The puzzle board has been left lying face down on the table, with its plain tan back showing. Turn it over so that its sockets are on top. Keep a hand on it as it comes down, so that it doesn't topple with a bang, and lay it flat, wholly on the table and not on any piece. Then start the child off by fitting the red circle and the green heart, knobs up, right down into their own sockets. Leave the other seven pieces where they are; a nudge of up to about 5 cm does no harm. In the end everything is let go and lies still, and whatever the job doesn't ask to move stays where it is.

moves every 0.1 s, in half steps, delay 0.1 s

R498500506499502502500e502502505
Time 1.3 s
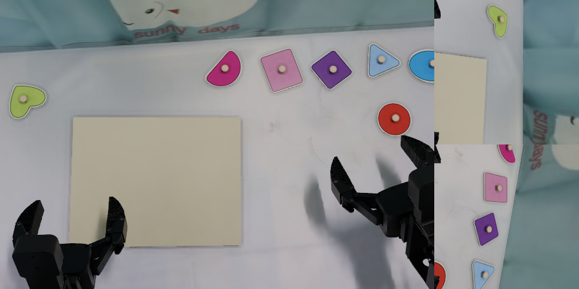C580 R555713289476558578595499531106e595626174 L442713268497558581600499505105e445626146

R490498520498506506500e507510516
R480496535494512510500e513520533
R464494546490514513500e518526548
R449494547486512514500e521530560
R438494538482508512500e522530569
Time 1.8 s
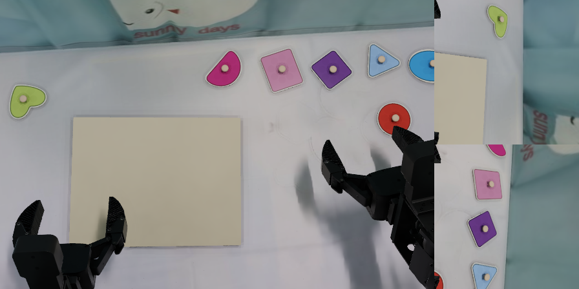C580 R550714296479563575598510519106e598629182 L442713268497558581600499505105e445626146

R430494524478504511500e523526572
R430494509477500508500e522522573
R434492498480494503500e520516568
R444492489481490499500e518510559
R458492487486490499500e514506546
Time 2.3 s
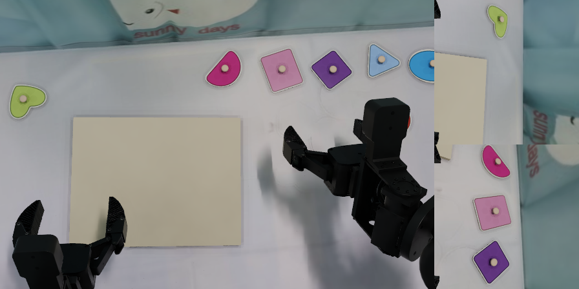C580 R535714296476577560597518515106e603634197 L442713268497558581600499505105e445626146

R477492493492494499500e508502529
R490496498e504500512
R497498501
hold
hold
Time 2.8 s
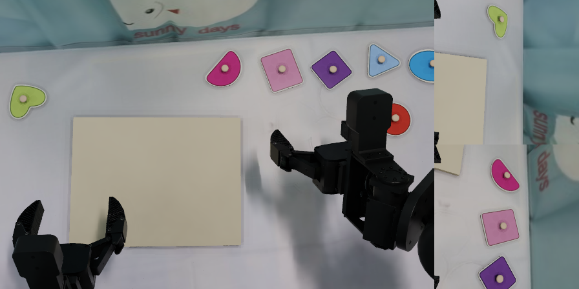C580 R532713295475579556597518517106e604635202 L442713268497558581600499505105e445627147

hold
R484502502497500514484 L499502514490500494485
R468504505493500527484 L500506528481502488485
R465508512489504532487 L495496552479504487487e447532548
R457508515489504534494 L494498558475502486494e442540565
R454508518489502534500 L494496564475504486500
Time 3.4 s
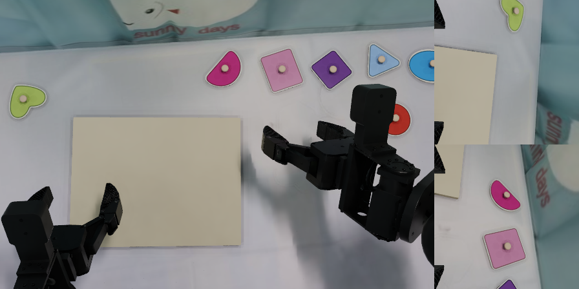C580 R523714296457575551590542515090e603637204 L442716274504573569599489505090e439632156

R457512517486502535500 L494498564476504484500
R457514515481502531500 L489498565477502487500
R457516515477500530500 L489502565475502486500
R454512518474498518500 L492506564475502486500e472534624
R458516518468498505500 L490506563475502486500e470522630
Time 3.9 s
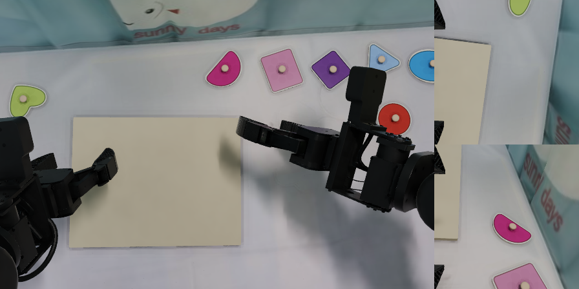C580 R511718297438570536576565503090e596641212 L442718287518586549597476506090e433642180

R453514522472498489500 L490512558473502487500
R460516521478498479500 L493512555475502488500
R463504513488498487500 L499506540486502492500
R475510509493500486500 L500508528488502493500e473486562
R481518505491502484500 L502516518484502491500e469482561
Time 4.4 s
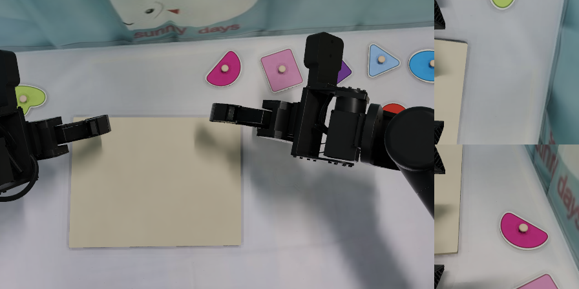C580 R503722300449583522584554493090e585646225 L442722297528591531594468510090e428644206

R473512502493500486500e478502534 L492516520487502495500
R480510503494500489500e489498534 L497512518489502496500
R490510504496500490500 L499508513491500496500
R494510504496500490500 L498508510493500497500
R493510502496500490500 L502510505491502496500e477480532
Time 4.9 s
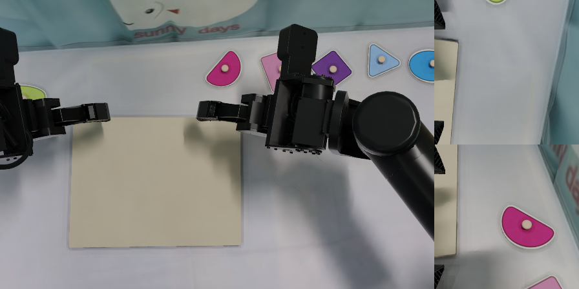C580 R500725301459589518589543490090e580646231 L441725301532592522593465512090e423640218

R493512502496502490500 L500512504491502496500e473476535
R492512499496502490500e494496526 L492514503490500498500
R494508500497500492500e505494526 L499510502493500497500
R501506503 L501504503
hold
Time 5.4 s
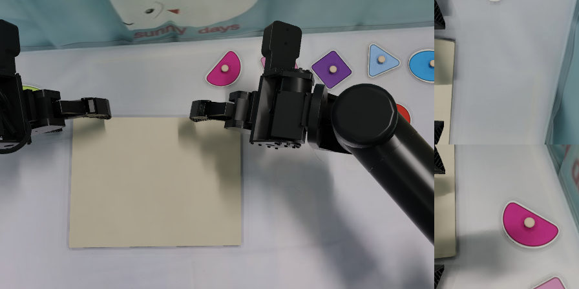C580 R498727301465593515592537488090e577646235 L441727301535592516592463514090e421637225

hold
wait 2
R499510502500504500500 L502508501
R499518504 L504516501499502502500
R496520499500504500500 L506518500
R496514500 L508512501500504500500
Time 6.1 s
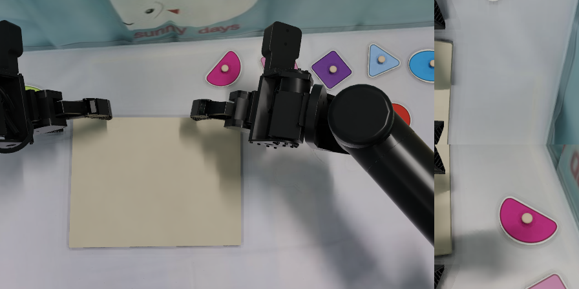C580 R499730302466593516592536486090e577645237 L442730302534593515592464513090e421636226

R494512498e510496513 L504512500e488492504
R496512499e513494516 L501512498e486492503
R502512501 L497512497
R498510499 L501510498
R500508500 L500506500
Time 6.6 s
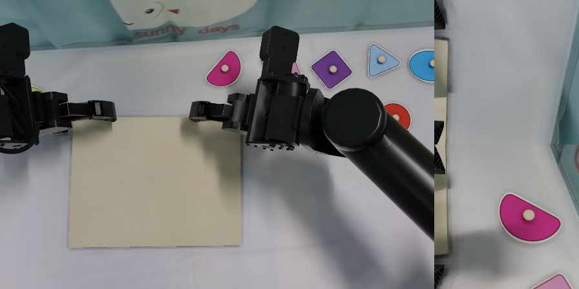C580 R498733302466593516592536486090e578645238 L442732302534593515592464512090e420635227

R498504499 L500506500
R499504497e508496507
R501504498e508496507
R503504497
R503504497
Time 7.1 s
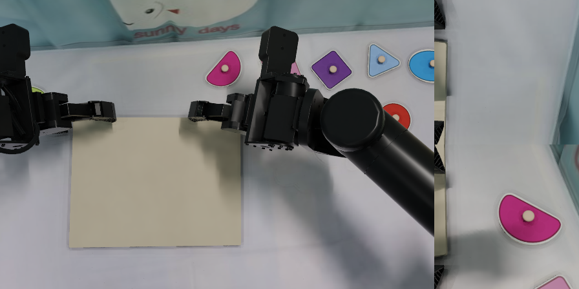C580 R497733302465592516592537486090e578644239 L442733302534593515592464512090e420635227

R503504497
R503504499
R503504499
R503504497
R503504497
R503504497
R503504497
R503504497
R503504497
R503504497 L500502500
R503504497
R503504497
R503504497
R503504497
R503504497
R503504497
R503504497
R503504497
R503504497
R503504497
R503504497
R503504497
R503504497
R503504497
R501502498496498499500 L501500498496498500500
R499498497494496500500 L504496500494496500500
R494500498491498501500 L509498499492498499500
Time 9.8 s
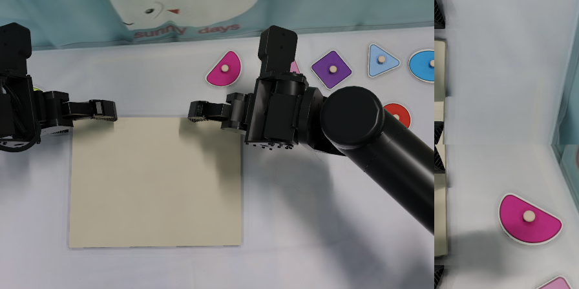C580 R497733301466593514592536486091e577644240 L442733301534593513592464514091e421635229

R490502503491500501500 L512498503492498499500
R486500503 L514498503
R487500501 L516498502496500499500
R486500499e502494518 L514496501e496492511
R486498499e503492520 L516496502e493492506
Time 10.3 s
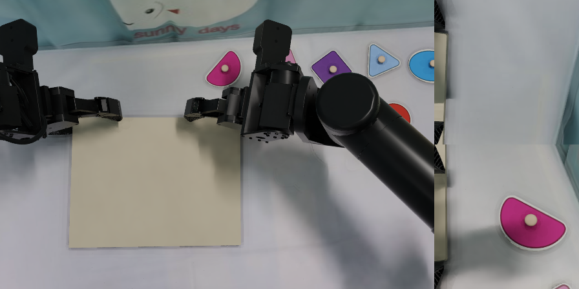C580 R496733302466593510592535484092e575644244 L444734301533594509593466517091e423634232

R484496496497498501500 L519494501
R482496497 L521492502497500497500
R482492497495500502500 L523490503495500496500
R481490494492500503500 L523488507494500493500
R480484496492498503500 L524480510494500493500
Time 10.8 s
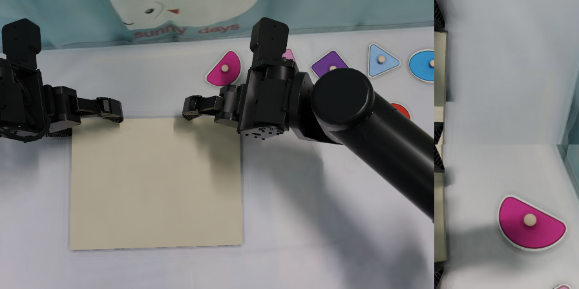C580 R496734302468594506593533483092e575642247 L444734300532595505593468518092e422632235

R477476499491498505500e499490523 L524476510495502496500
R476466501493500506500e505490521 L524468510496500494500e493484517
R481462503 L529460509497500492500e488484515
R477448499500496506500 L524452505498500493500
R479442498500496506500 L526446504500500494500
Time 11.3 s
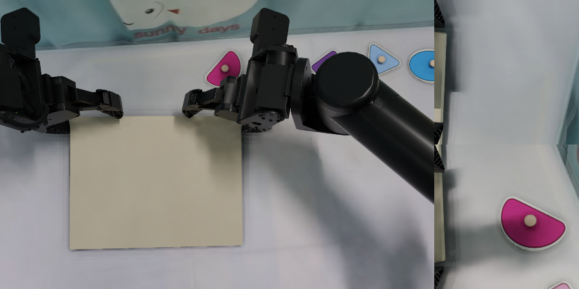C580 R496728302469595502593531482092e577641250 L444728300531595501593470520092e421631237

R485434500500496506500 L533436504503496493500
R492430499500494506500 L538432502503494493500
R497422501502492507500 L545426501504494489500e502518468
R500418500503490508500e532486511 L546420499506492490500e494516461
R496414499503490508500e534484511 L542422491505494493500
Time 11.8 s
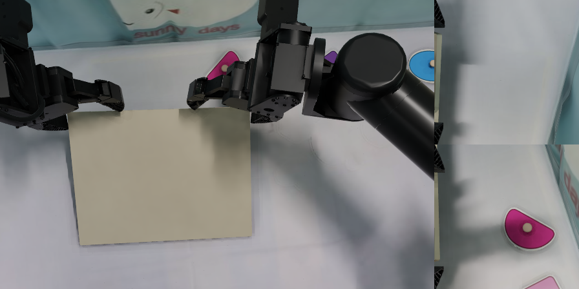C580 R500711303468595501594532487092e583639251 L449710299531595504592469525093e421635229

R500414500504490506500 L548424489505494493500
R502414501506490507500 L546424492507492492500
R504416500505488509500 L547424491507494492500e465498454
R505420498503488508500 L545428490507494494500e455488461
R509424499503488508500e542468525 L546430486506496496500
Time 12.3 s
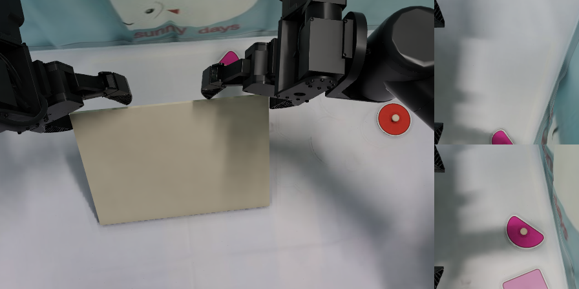C580 R506693303467595501594533496092e594634251 L455693297530595510589468533093e417637216

R510434497520492510500e562468501 L545440485520500497500
R511442494535494510500 L543444489537502500500e484504427
R508454475537494510500 L536452491540500501500e480500419
R505460476536496512500 L533456487540504503500
R501468475535496510500 L533464487540504503500
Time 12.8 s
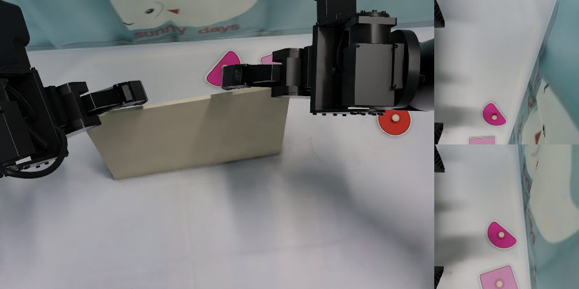C580 R511682304463589527593536508092e606630245 L461683295526590536590464524093e415638201

R499474476535496510500 L530470488540504503500
R493482474534496511500 L527478485538502502500
R492488471534498511500 L527482485539502500500
R489494463535496510500 L526488478538504502500
R486500454533494509500 L523492470535506503500e506464393
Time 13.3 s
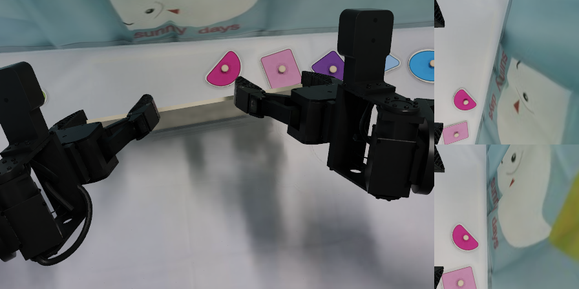C580 R514678303458569559591534524092e616627227 L463679294520570568593465508093e420636175

R489506442531492508500 L525500458535508503500e499448390
R491510436531494508500 L530506447535508505500
R495518427515494506500 L533516433516506502500
R495528421497494501500 L536520430501506496500
R496522423489494500500 L534518432491506494500
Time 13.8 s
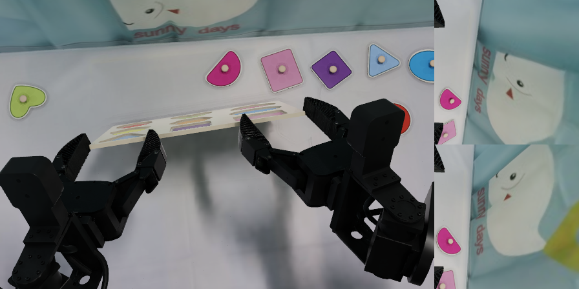C580 R515681292456556570590530533092e620624215 L465681283519557580595470499093e421626156

R495522421485496500500 L533520429485506494500
R489508446490496503500 L528508457491504494500
R487514445483496504500 L526516456486502492500
R492524432473498502500 L527526442476502490500
R490518444478496502500 L527518455480504490500
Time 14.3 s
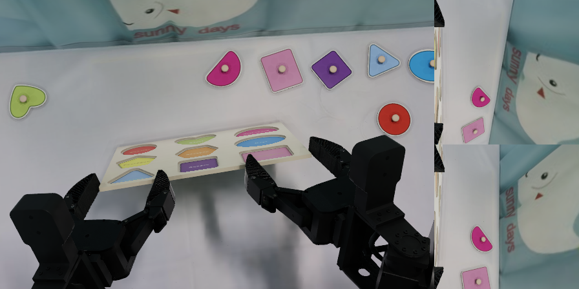C580 R518688277458568560591532528093e623621212 L468689268521568570595468503094e421621151

R488520448478496502500 L524518462480504492500
R491532441470498501500 L525530454472502489500
R489520457478498502500 L523518468482502491500
R487520467482498502500 L522520477484502491500
R489530463478498502500 L524530473478500489500
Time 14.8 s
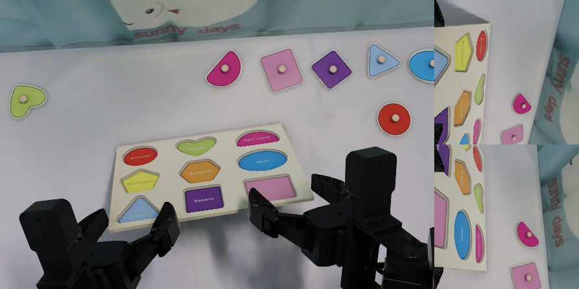C580 R519697267460579545592534522093e623621212 L469697259523580555594467510094e421622152

R488528465478498502500 L522528477480500490500
R487516478484498502500 L523516485487502490500
R485514483486498503500 L521512491488502491500
R484514487488500504500e487514495 L519512495490502492500
R485510490490500504500e487514495 L520508497492502493500
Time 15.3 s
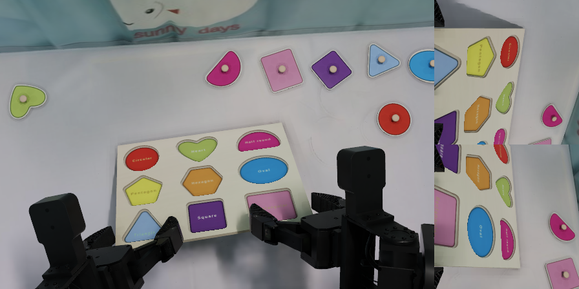C580 R520703264461585536592534518093e622622214 L470704255525586546593466514094e422625154

R485508488490500504500 L520506497492500493500
R485506488490500503500 L520504497492500493500
R484504491492500503500 L520504497494502493500
R484504491491498505500 L520504497495502491500
R485506490491498505500 L521504495495502491500
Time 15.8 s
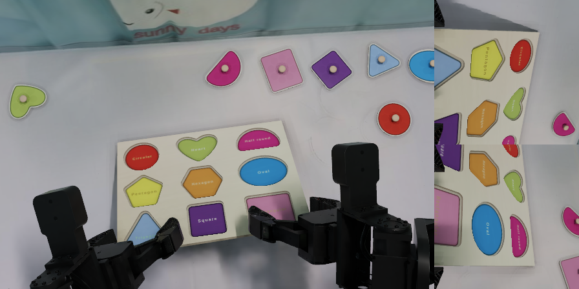C580 R520707262462588529593534515093e620624213 L470707254526588540593466516094e423628157

R483500493496500505500 L520498499496502494500
R483494495 L519494501
R483492493 L521492502500502494500
R485492494 L522492500500500494500
R483492493 L521492502500500494500
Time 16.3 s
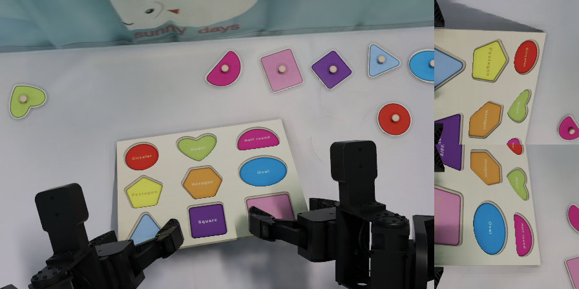C580 R520708262463588529593535515093e620625214 L470708254525589538592466517093e423630159

R484492491 L520492499500502494500
R483492493 L520492499500502494500
R483492493 L520492499500502494500
R484492491 L520492499500502494500
R484492491 L520492499500502494500
R483492493 L520490499500502494500
R483492493 L520490499500502494500
R484492491 L520492499500502494500
R484492491 L520492499500502494500
R492504488494502504500 L528502500497504492500
R501516486490504504500 L537514500492508493500
R513532479485508505500 L546528503488510491500
R523542475482512502500 L554538504487512490500
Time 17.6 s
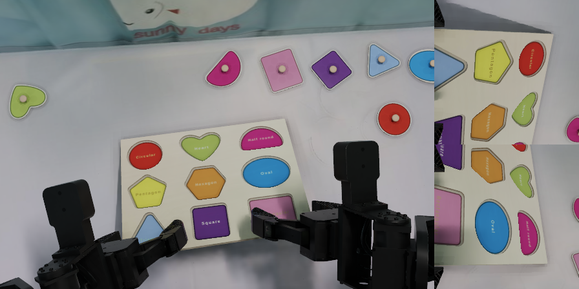C580 R523712261463590525593535510093e620625214 L473713253527591532593466516093e425633163

R527550470480512503500 L559544504484514491500
R526550472480512503500 L561546505481514493500
R516534481486510503500 L549528507488510493500
R516534483486510503500 L548526508488510493500
R522542477483512504500 L551538503483512493500
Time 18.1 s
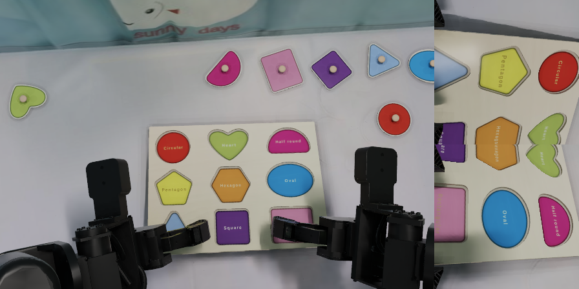C580 R531724256467593515594534495093e620624212 L481725253531594516594467512093e429641176

R513528484490508504500 L543522506490508492500
R506520485490506504500 L535514505494508493500
R508522486490506504500 L533518503491508494500
R510522491492504503500 L526518504493506495500
R505516493 L510512506
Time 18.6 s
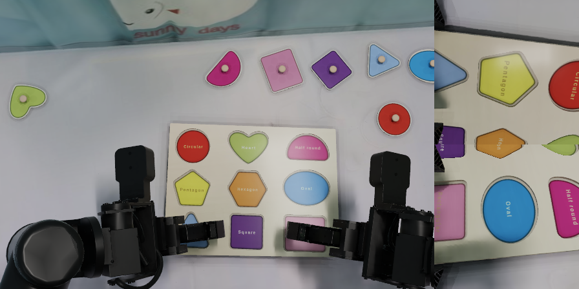C580 R538733252467594509593534487092e620624212 L487733253534594506594466509092e432645186

R503508499 L500506504
R504504500 L494502504
R509502499500500496500 L490498504
R513504499500502489500 L485496505e481494505
R511494500499502480500 L483486506e480494501
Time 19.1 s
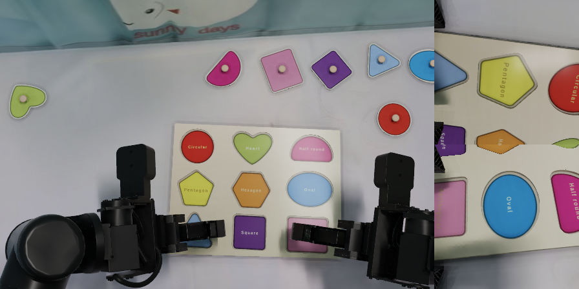C580 R541734252472596508595529486091e620624213 L485733253535594506593465509091e430644188

R508486497499500476500 L485476505
R498472510501492487460 L484470513502510501460
R502466518500484496460 L478474517501518503460
R523468539500474496460 L464478535502526505460
R535472557500468496467 L456482541502534507467
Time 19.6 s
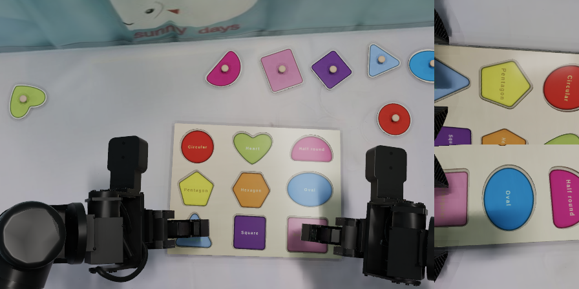C580 R544729254481598504598519496053e620624217 L481728255534594501594466497053e425643194

R528482550501480496479 L464486535502522505480e451480569
R529486552502482494488 L466488536502522505489e448472572
R535488548498472493500 L458494531500534506500
R530490549502480494500 L467492534502524505500
R528492548501480496500 L464490535504522506500
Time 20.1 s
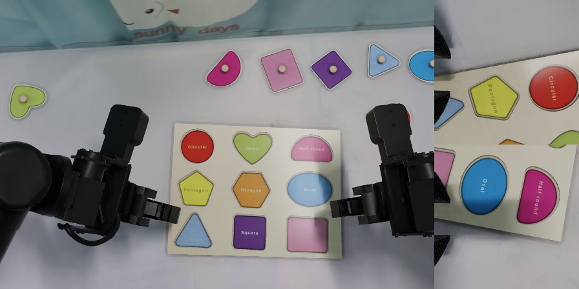C580 R552725267486599501598514517033e622621229 L472726263529595495592470475033e416638211

R534494546500470496500 L460492531502532505500e461456577
R530494549502480494500 L465492534502524505500e461456566
R528494548502482494500 L459494533503524508500
R535496548500472494500 L459494533502532507500
R525496545501480496500 L466492532504524506500
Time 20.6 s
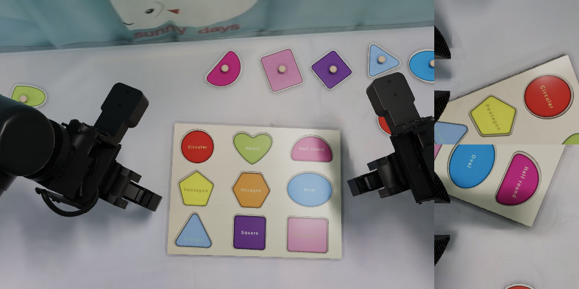C580 R561724276491600498591509539033e621619238 L464726269524596488584474453033e410629225

R523496546503480497500 L465490534504524506500e479454552
R533498547502472494500 L457494532502532505500e478442560
R524496542501480496500 L461492534504524506500
R522496541501480496500 L463494528504524506500
R533502547502472494500 L459496533504532506500
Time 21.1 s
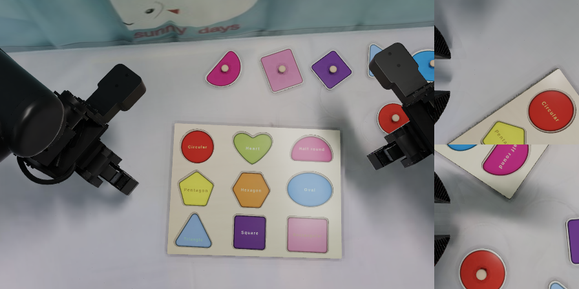C580 R568724287495600498582505557033e619617247 L456725275518597486572477435033e406619236

R522498541501480496500 L469494531504522506500
R523500539501480496500 L467494530505522504500
R535506548504470495500 L459496533505532504500
R526502536504480495500 L463494528504522506500
R515504521501488496500 L465494529503524503500
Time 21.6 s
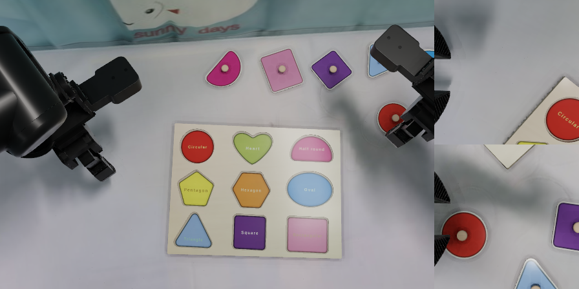C580 R576725298499600501569500572033e618614254 L446724282511598486556482419033e404612242

R510510517501486498500 L457496537505534504500
R506506513500492500500 L443496546509538506500
L444496542507536505500
L443496542507536505500
R496500499 L446496543507536505500
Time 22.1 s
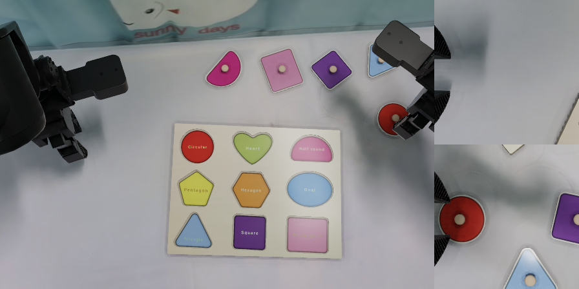C580 R578726301500600500565499576033e617613256 L435724292504599488526488404033e403605246

R496500499 L444496542507536503500
L446498545507536503500
Re502490507 L444498544507536503500
Re502490507 L446498543506536500500
R506500502 L448498544506536500500
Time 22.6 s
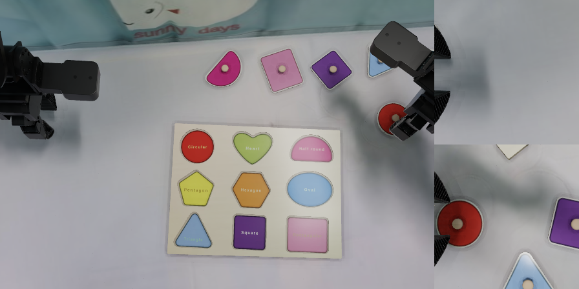C580 R577726300500600500565500576033e617612257 L421725302500600494487494401033e402602248

L451498541508532501500
L469498531506520500500
L474500526504516500500
L479500526504516500500
L478500523504514500500
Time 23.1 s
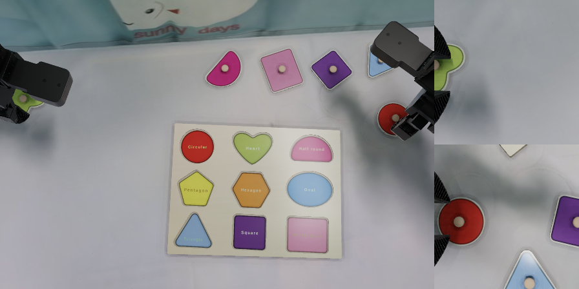C580 R578726300500600500565500576033e617612257 L413725308499600497469497405033e404601249

L484500519503512499500
L487500516503508499500
L490500515503506499500
L493500512503506499500
L492502514504508500500
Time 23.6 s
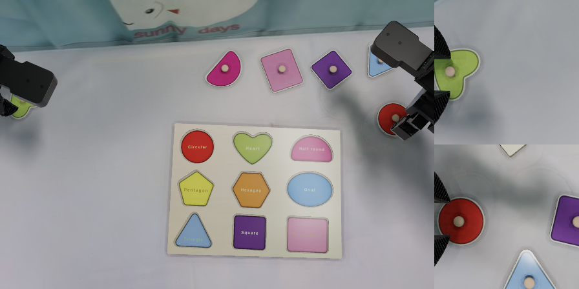C580 R578726300500600500565500576033e617612257 L410726311500600499460499408033e406603251

L492502514503508499500
L493502512502506501500
L498500510
L502500505
L504498506
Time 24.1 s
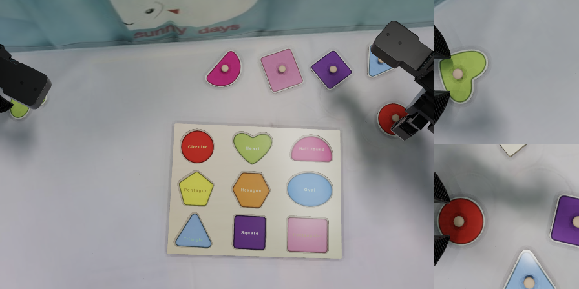C580 R578726300500600500565500576033e617612257 L408726312499600500456499410033e408604252

L504498506
L504498506
L504498506
L504498506
L502498505
L501498503
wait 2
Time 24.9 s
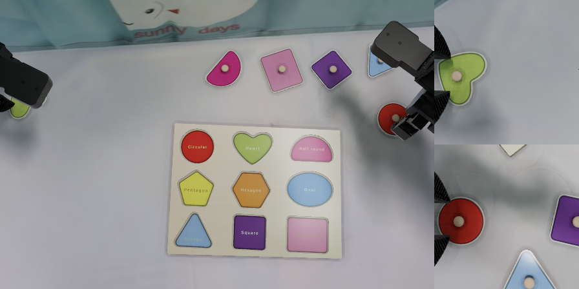C580 R578726300500600500565500576033e616613257 L409726313499600500456500410033e408604252

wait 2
R494506509 L508508497
R487514516 L516516491
R483522515500498500500 L518526488499500497500
R488528508 L513532488
R493526502 L503528493
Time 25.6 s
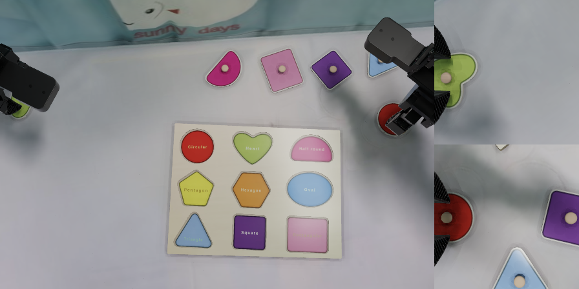C580 R576730303500600501564499576033e614614259 L411730312500600501457501410033e409606252

R496520499 L502522494
R496510499500500500467 L501512498500498500467
R497504497500500500467 L501506498500498500467
R497502497500498500478 L501502498500500500478
R497502497500498500489 L501502498500500500489
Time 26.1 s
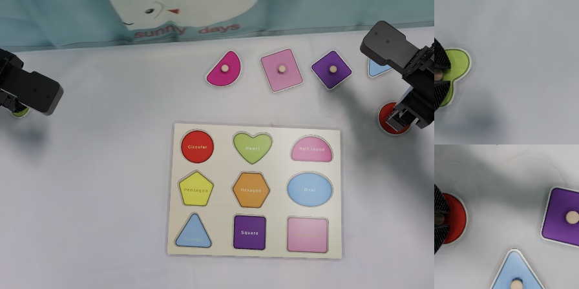C580 R576732303501600501564499577012e612616259 L411733311500600501457501409012e412609252

R497502497500500500489 L501502498500500500489
R497502497499500502489 L501502498498502499489
R497502497
hold
R497490497 L501490498
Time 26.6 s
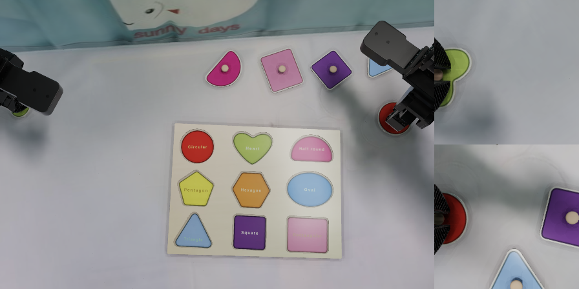C580 R576732303500600501564499577012e613615259 L411733311500600500457500410012e411608252

R497478497 L501478498
R493468502501492498490 L500474500500492500490
R486466507501484498490 L499480502500484500490
R457470505500474500490 L504480495500474500490
R442474501499468497490 L503476493500466500490
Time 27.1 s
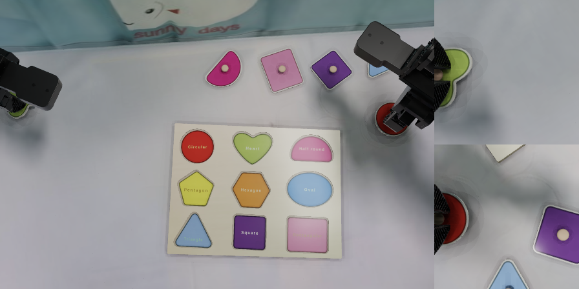C580 R572727302501600500556499583012e612614261 L411728310499600500469500405012e406604250

R451482500500476500490 L507482494501478498490
R450486502500476500490 L507484494501478498490
R444488499501470496490 L505482487501468498490
R449490499500478500490 L504486491501480498490
R451492498500476500490e472490532 L508488490501480498490
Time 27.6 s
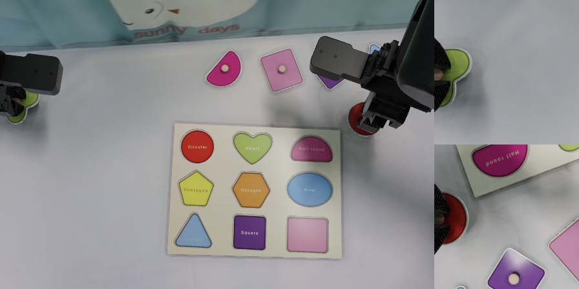C580 R557724300502600499535500594012e606614267 L412725307500600500492500400012e400601246

R445492502501470496490 L506488485500468500490
R450490502501476498490 L506490490500478500490
R452492500501476498490 L507492488499478497490e490508483
R446494500501470498490 L506492481501468498490e487510478
R451494500500478500490 L506496485501478498490
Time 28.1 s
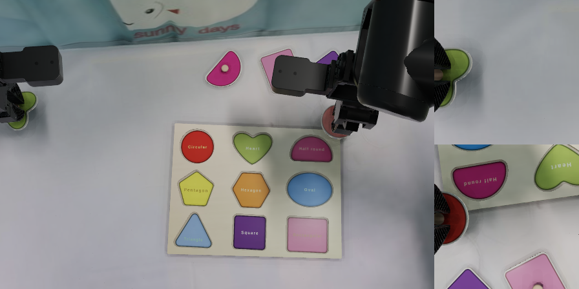C580 R544723299504600500511500599012e598612274 L412722303499600500519501402012e397601242

R454494501501476498490 L510496487499478497490
R444496501501470496490 L505494483501468498490
R452496500501478498490 L505498487501478498490
R455496504501478498490e457482528 L508498486498478499490
R447498505501470496490e443478531 L506496481500468500490
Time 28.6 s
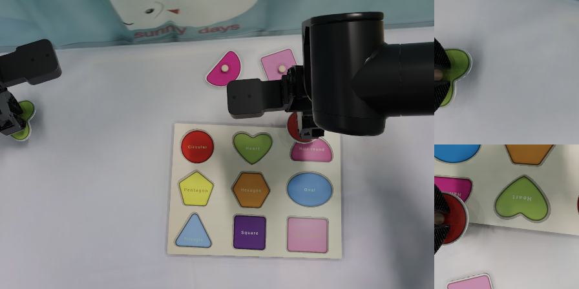C580 R533723298505600500491500600012e586611280 L413721299499600500540500408012e395602239

R453496505503476499490 L507498488501478498490
R457498505503476499490 L505500487501478498490
R447500503501470496490 L505498483501468498490
R452496500501478498490 L506500485501478498490
R457498505503478499490 L506500490501476498490
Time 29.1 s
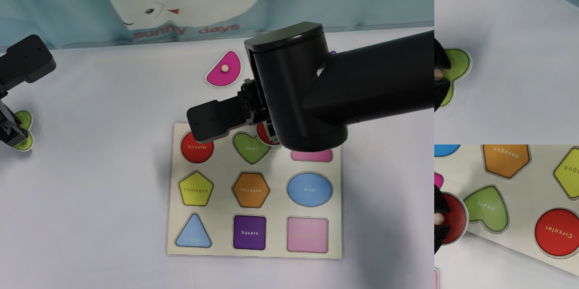C580 R518723297506600502467500594012e573608285 L413720294499600500560500420012e395604236

R445500504503470497490 L507500481501466498490
R452498500501478498490 L504500489501478498490
R455500504501478498490 L504502489501478498490
R452502507503474497490 L506502485501470498490
R452498502503478499490 L503504486501476498490
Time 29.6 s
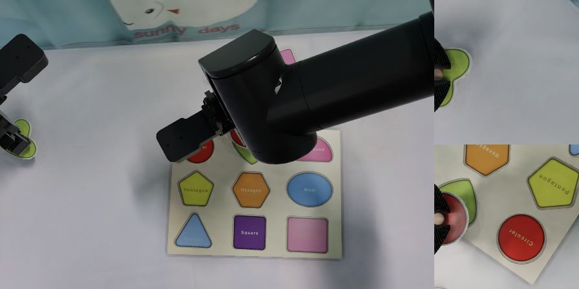C580 R505724296506600504446500584012e562606286 L415720289500600500578500438012e394607233

R466500504503482499490 L501504492501480498490e504520484
R471502508503484499490e479508494 L501506492500480500490
R469502503501484498490e481512493 L505506493501480498490
R475502499500488500490 L506506496501484498490
R478500502500490500490 L501504496501488498490
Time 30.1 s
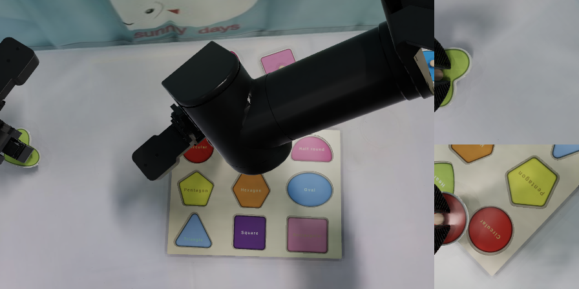C580 R497724295506600506433500574012e554607285 L415721286500600500587500451012e395611229

R488500504501494498490 L503504499501492498490
R488500508503496499490 L500506500501492498490
R489502506502494501490e501514492 L500506500501492498490
R489502506502494501490e504518491 L502506501500490500490
R490504498498496499490 L502506501500490500490
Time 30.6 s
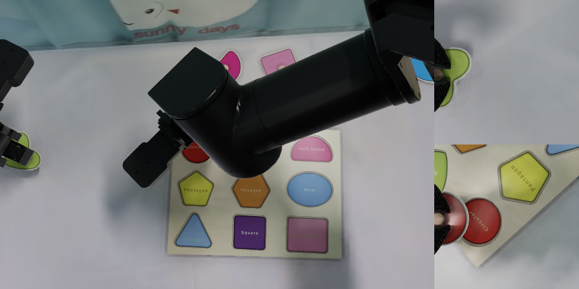C580 R494725295506600507429500570012e552608284 L415721285500600499590500457012e395612229

R490502503 L503506503501494498490e499494504
R494500504 L501506503e496490505
R502500505 L494502504
R500498504 L496502505
R500498504 L500502506
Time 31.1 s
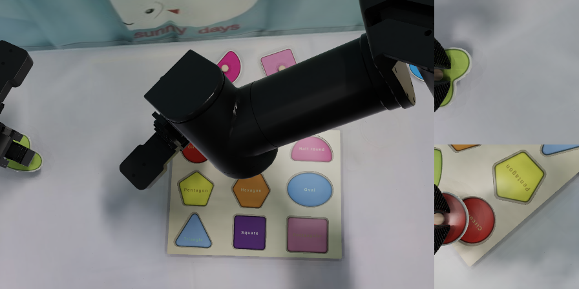C580 R492725295506600506428500570012e552609284 L415722285500600499591500458012e395611229

R500498504 L500502504
R500498504
R500498504
R500498504
hold
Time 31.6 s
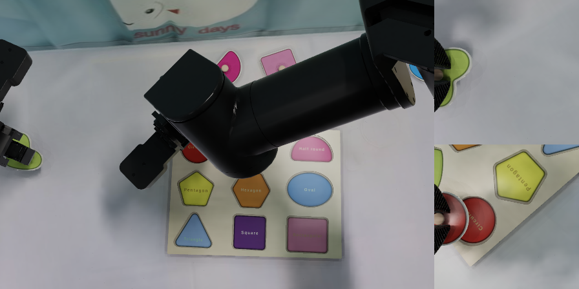C580 R492725295506600507428500570012e551609284 L415722285500600500591499459012e395611229

hold
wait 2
R492512493502498501490
R484524487
R483528478
R487524480
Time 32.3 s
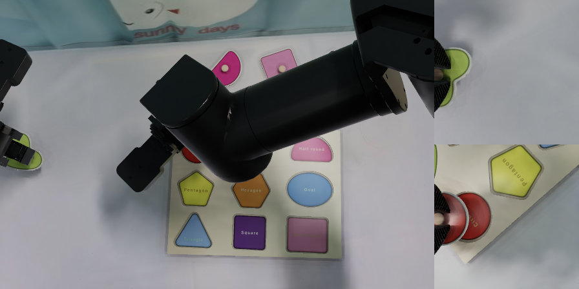C580 R490729294506600508428499570012e550612282 L415722285500600500591499459012e395611229

R491520486e501530481
R492516488e506530481
R496512483
R494506487
R494504489
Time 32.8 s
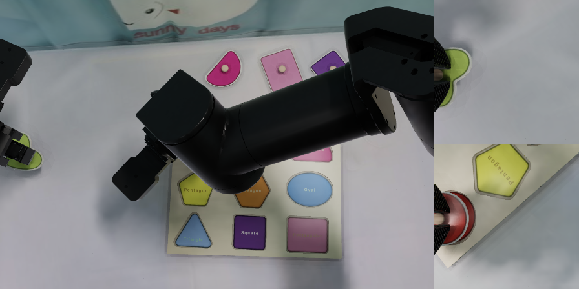C580 R489731292506600508428499569012e549616279 L415722285500600500591499459012e395611229

R491502490
R492502488497496501490e507518488
R492504488497494501490e511520487 Le495490507
R495506485495498502490 Le495488507
R495506485494498504490 L496500500
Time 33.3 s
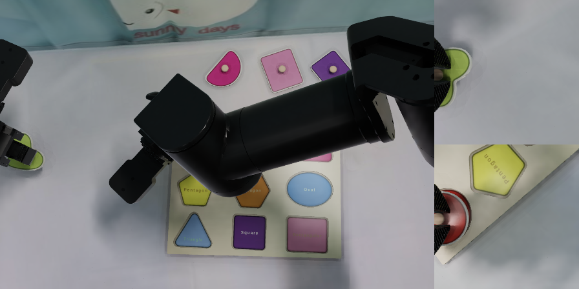C580 R487731292505600508427499568012e550618277 L415722285500600500591500459012e395611230

R497506486495498502521 L525502501500492500490
R499504487497500501521 L552502499500486500490
R498504488498500499517e508516490 L574502499498484499490
R497502492498498499507e509516488 L574502499498484499490
R499504491 L577502501499484497490
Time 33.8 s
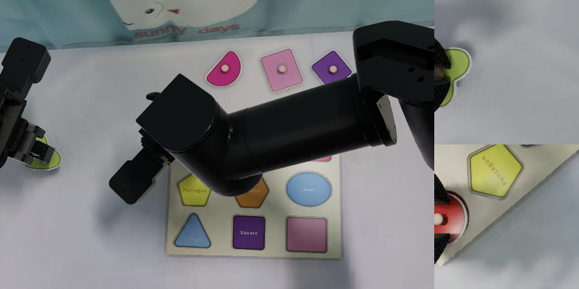C580 R487732290505600505426500567031e551619277 L427722285499600499595501469012e399616231

L546502499498490499490
R501490503 L548502500498488499490
R500482500 L559500502497484501490
R498476499e517504500 L580502499499482497490e528522511
R497484501e515508495 L546502499499490497490e512508507
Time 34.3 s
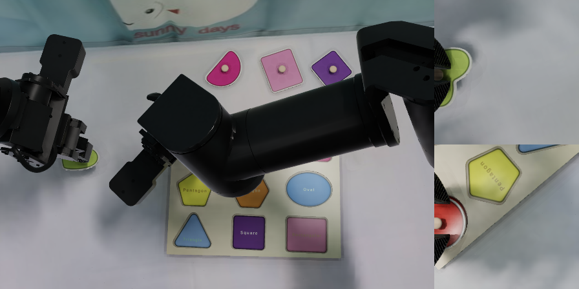C580 R487729290505600506426500567031e553620277 L442722286500600498598500482012e406622232

R507482498499506504500 L543502495497492501490
R517472500497512503500 L561500498497484501490
R522464504497512503500 L583502496497482497490
R509476504499506502500 L546502499498490499490
R527476507499510502500 L544502498497490501490
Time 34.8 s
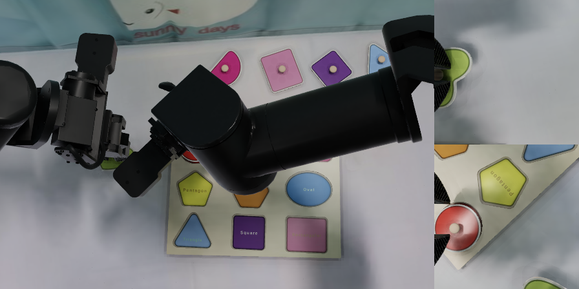C580 R491723291503600504431499572031e561619278 L455723285501600497600499492012e412627233

R548470508497518503500 L556500501497486501490
R564464517496522505500 L577502496496484499490
R539474511498514506500 L548502498498490499490
R539480511499514504500 L549502496498490499490
R551478512498518506500 L558500499497484501490
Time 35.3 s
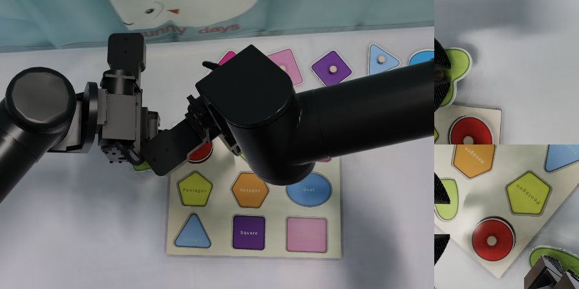C580 R502717292501600501442500581031e573617279 L467723286500600496600500505012e419632233

R567476516498522506500 L578500494496484499490
R543484511499514504500 L549500496498490499490
R541484510499512504500 L547500495497490501490
R554482511498518506500 L558500499497486501490
R571480517498522506500 L577502496496484499490e537508515
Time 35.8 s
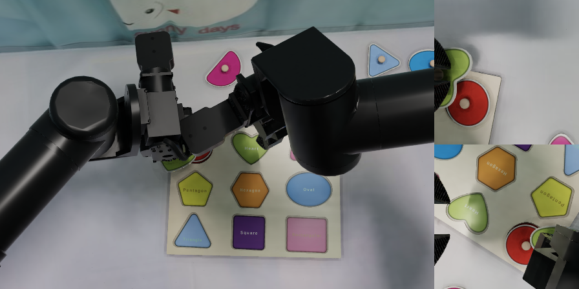C580 R519712296496600499457499590031e589615277 L485723285502600494598499519012e428636233

R543486511499514504500 L545502494497490501490e517498516
R544486513499514504500 L543502495499492502490
R555484513498518506500 L556502499497486501490
R574482521500522506500 L574502493496484500490
R545488511500514504500 L545502494497490501490
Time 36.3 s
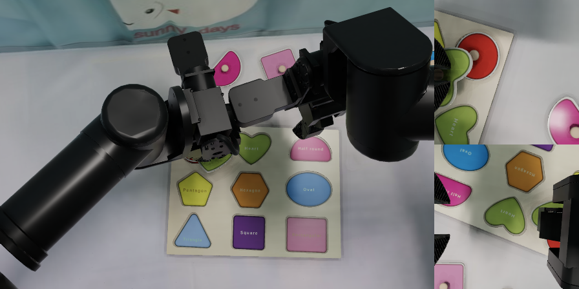C580 R533709299492600498472500596031e603612271 L499724285503600494595499531012e437638235

R543490511501512503500 L543504495497492501490e519492523
R546488510500514504500 L545506496497490503490e521488528
R552488514500514504500 L546502497499492502490
R539490511499510504500 L534502496499492502490
R530492510499508502500 L526504495497494501490
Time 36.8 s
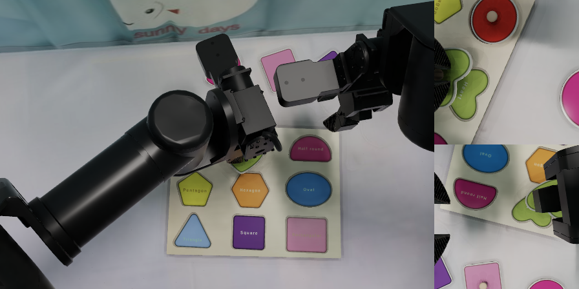C580 R543707301489599498482500598031e612609266 L509724285504600493592499539012e443638238

R522494509502506501500 L519504495e508488523
R519496507502504501500 L514504497499496504490e502484527
R517496507500504500500 L506504500
R517496507502504501500 L510504497499498502490
R517496507502504501500 L508504497
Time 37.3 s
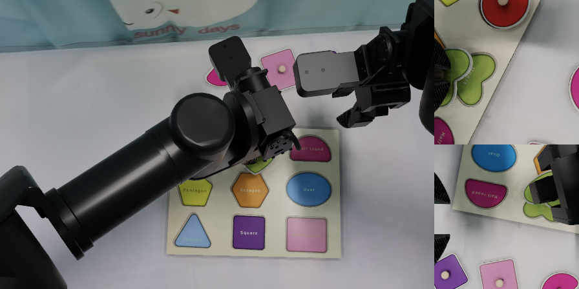C580 R546706302488599499487499599031e615607263 L514725285505600493591499542012e446636241

R517496505499504502500 L508504497e503488519
R514496508 L510504497497498501490e504486523
R514498508502502501500 L502504501
R509498506 L496504499
R505498504 L494502498
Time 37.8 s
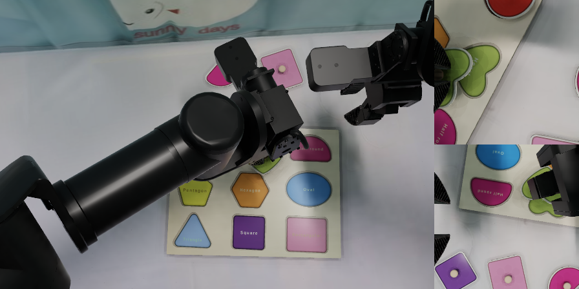C580 R549706302487599499489499599031e617606262 L516726285505600492590498543012e447635242

R503498503 L494500498
L494500498
L496500500
hold
hold
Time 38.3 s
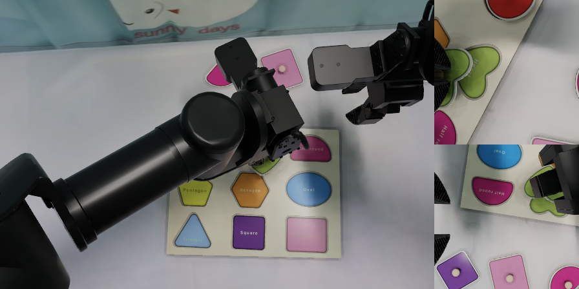C580 R549705303487599500489499599031e618606262 L516726285505600492590499543012e447635243

hold
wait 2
L494504510507498503490
L489508522513498505490
L490510524514498503490
L490508524514498503490
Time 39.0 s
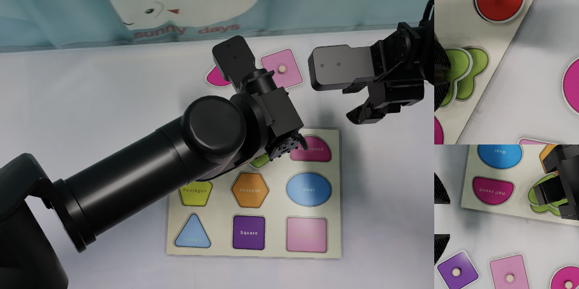C580 R550705303487599500489499599031e618606261 L514727289502600499589499545012e446635243

L488508525516498504490
L489508523516500502490e489494506
L494514504508500501490e491494505
L497516492
L503514488
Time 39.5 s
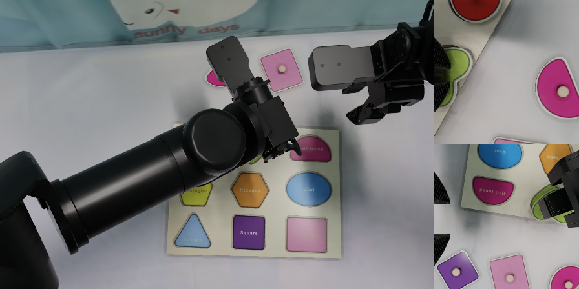C580 R550705303487599500489499599031e618606261 L511730293499600509589496545012e445635243

L502512490
L502508490
L502506490
L502504490
L501502487
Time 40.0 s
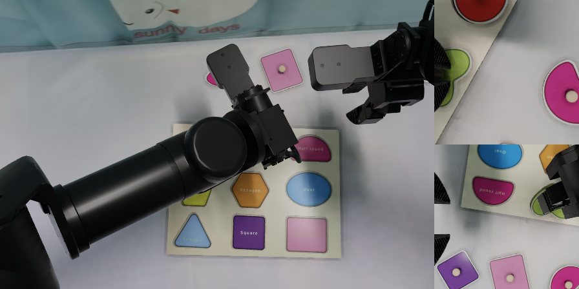C580 R550705303487599500489499599031e618606261 L511731291500600509589496546012e445635242

L501504486
L501504487
L501504487496500500490e499494508
L501504487494500500490e499492513
L500502496497502501522
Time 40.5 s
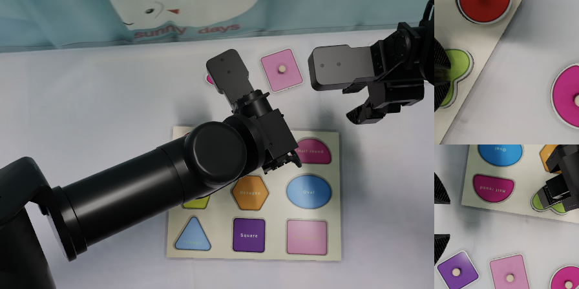C580 R550705303487599500489499599031e618606261 L511732289500600507589497546012e444635242

L499502497499502502522
L501500498500500500518
L503500499500500500507
hold
hold
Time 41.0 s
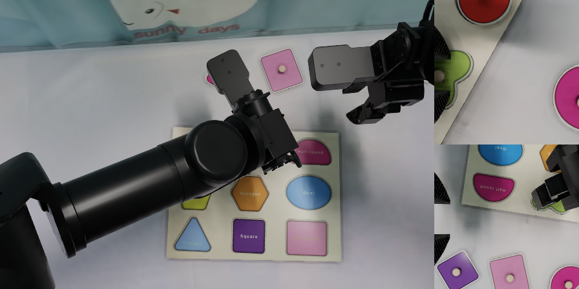C580 R550705303487599500489499599031e618606261 L511732288499600506589498546032e443635243

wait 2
L500486500
L500472500
L500444496502500501500
L497424490503500503500
L495428470505500504500
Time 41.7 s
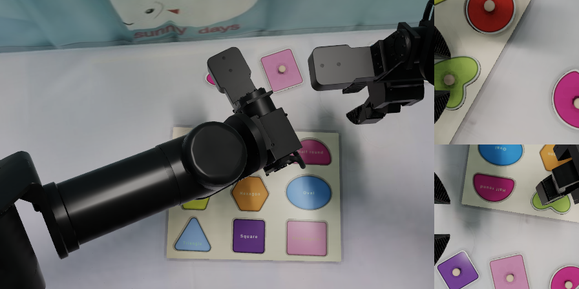C580 R550705303487599500489499599031e618606261 L510722286497600506589500545032e440634242

L491438453505500504500
L494470461
L503492486e491494505
L498500499e496492509
hold
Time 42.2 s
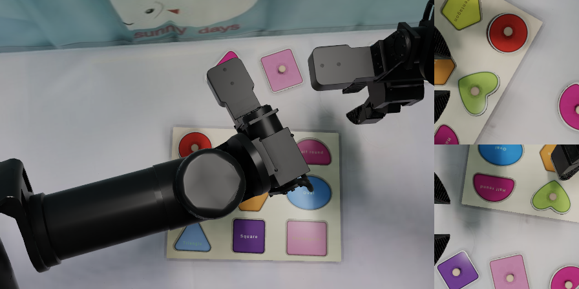C580 R550705303487599500489499599031e618606261 L509715280495600508589501546032e435634241

hold
hold
hold
L485504511500502500473
L470510520500504500473
L450518534502504501481
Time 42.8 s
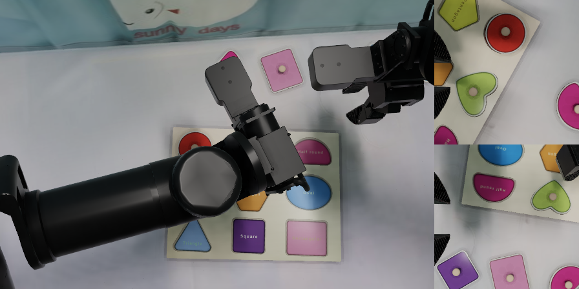C580 R550705303487599500489499599031e618606261 L506716282495600508590501544009e433632242

L441520539502504501500
L451516530e473474519
L455518532500504500500e477474521
L447524535500508500505
L448522529501502503505
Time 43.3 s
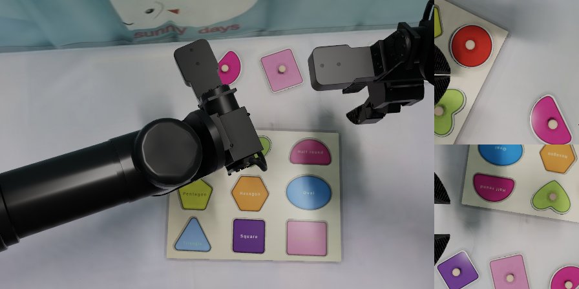C580 R550705303487599500489499599031e618606261 L494721290497600509592499539001e427628245

L455526527501502503505
L454536529500506500505
L455530525
L471526512499502502500
L489528506
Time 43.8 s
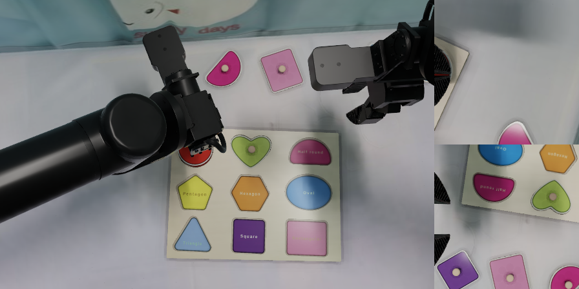C580 R550705303487599500489499599031e618606261 L485728296497600510593499537002e424626246

L494524500
L498516493
L503510488
L503506488
L504502491
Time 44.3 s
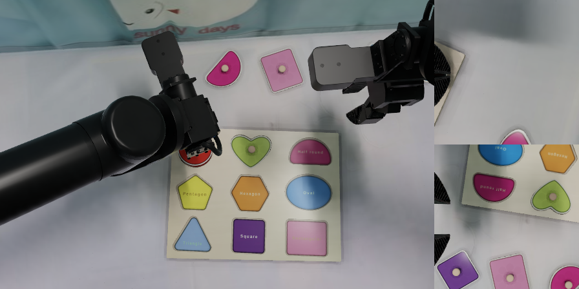C580 R550705303487599500489499599031e618606261 L485731295497600509593499536002e425626246

L502504490
L501504492
L501504492
L500502494
L500502496
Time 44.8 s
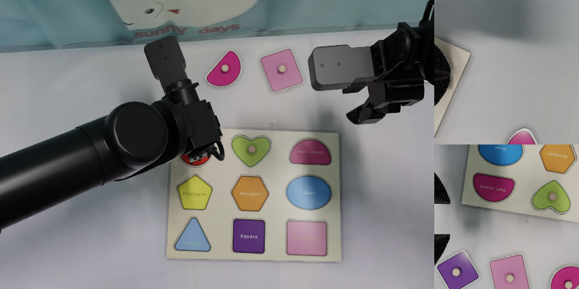C580 R550705303487599500489499599031e618606261 L486732293497600509593499536002e425627245

L497498501
L496496505
L495484507500502500531
L497472507500502500531
L504458501500500500522
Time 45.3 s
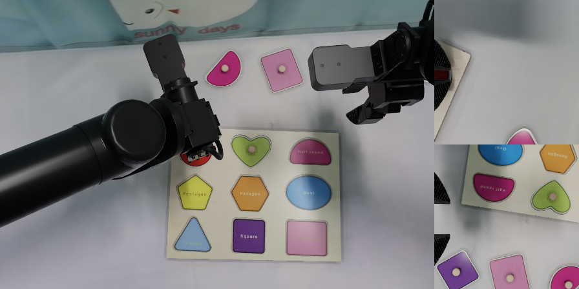C580 R550705303487599500489499599031e618606261 L485728294497600509593500535028e424626245

L512450492500500500508
L528448472
L540450458
L544466453
L535482460
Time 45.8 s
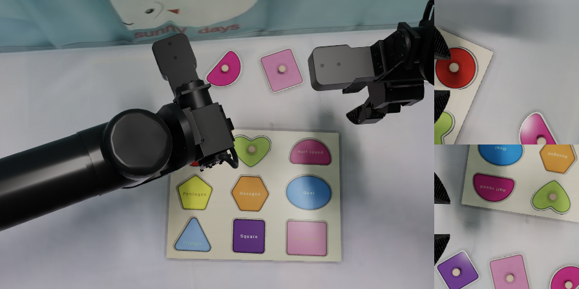C580 R550705303487599500489499599031e618606261 L492717286496600509593500536032e422626244

L529490466
L524492471
L516494481
L512496485
L511498487
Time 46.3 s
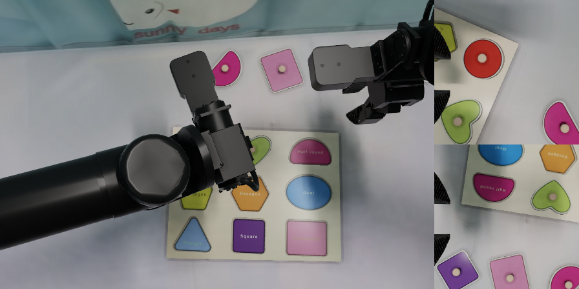C580 R549705303487599500489499599031e618606261 L496715281497600509593500536032e423627243

L512498485e504492512
L510498485e502488516
L508496490
L511498489
L510498491
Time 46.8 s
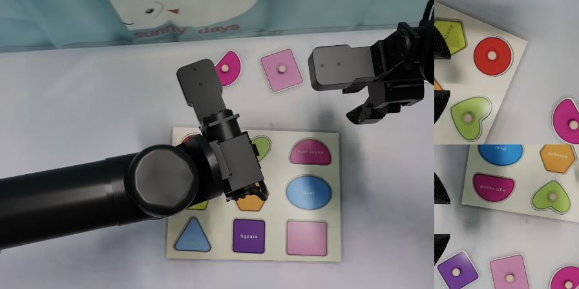C580 R549705303487599500489499599031e618606261 L498714279497600509593500536032e423626245

L507500492
L502500494e501492509
Le500492511
hold
hold
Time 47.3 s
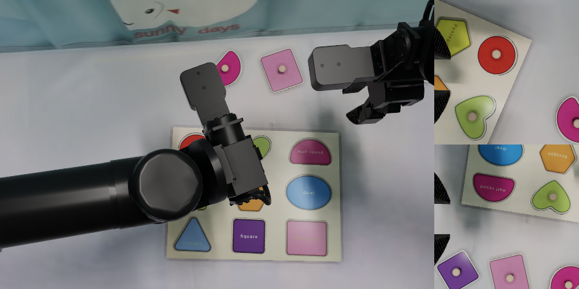C580 R549705303487599500489499599031e618606261 L499714278497600509593500536032e424626245

hold
hold
hold
hold
hold
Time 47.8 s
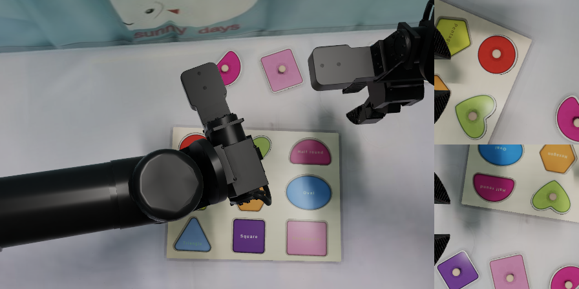C580 R549705303487599500489499599031e618606261 L499714278497600509594500535032e424626246

hold
hold
hold
hold
hold
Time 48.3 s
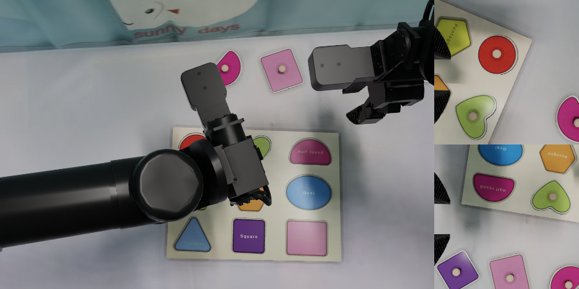C580 R549705303487599500489499599031e618606261 L499714278497600509594500535032e424625246

hold
hold
hold
hold
hold
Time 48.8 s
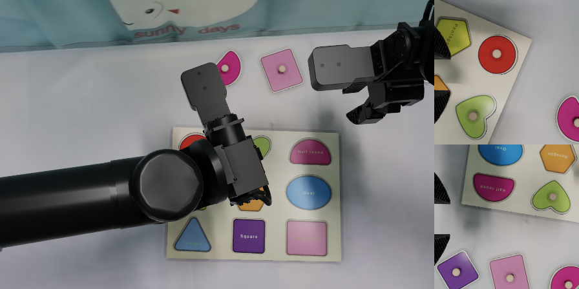C580 R549705303487599500489499599031e618606261 L499714278497600509594500535032e424625246

done
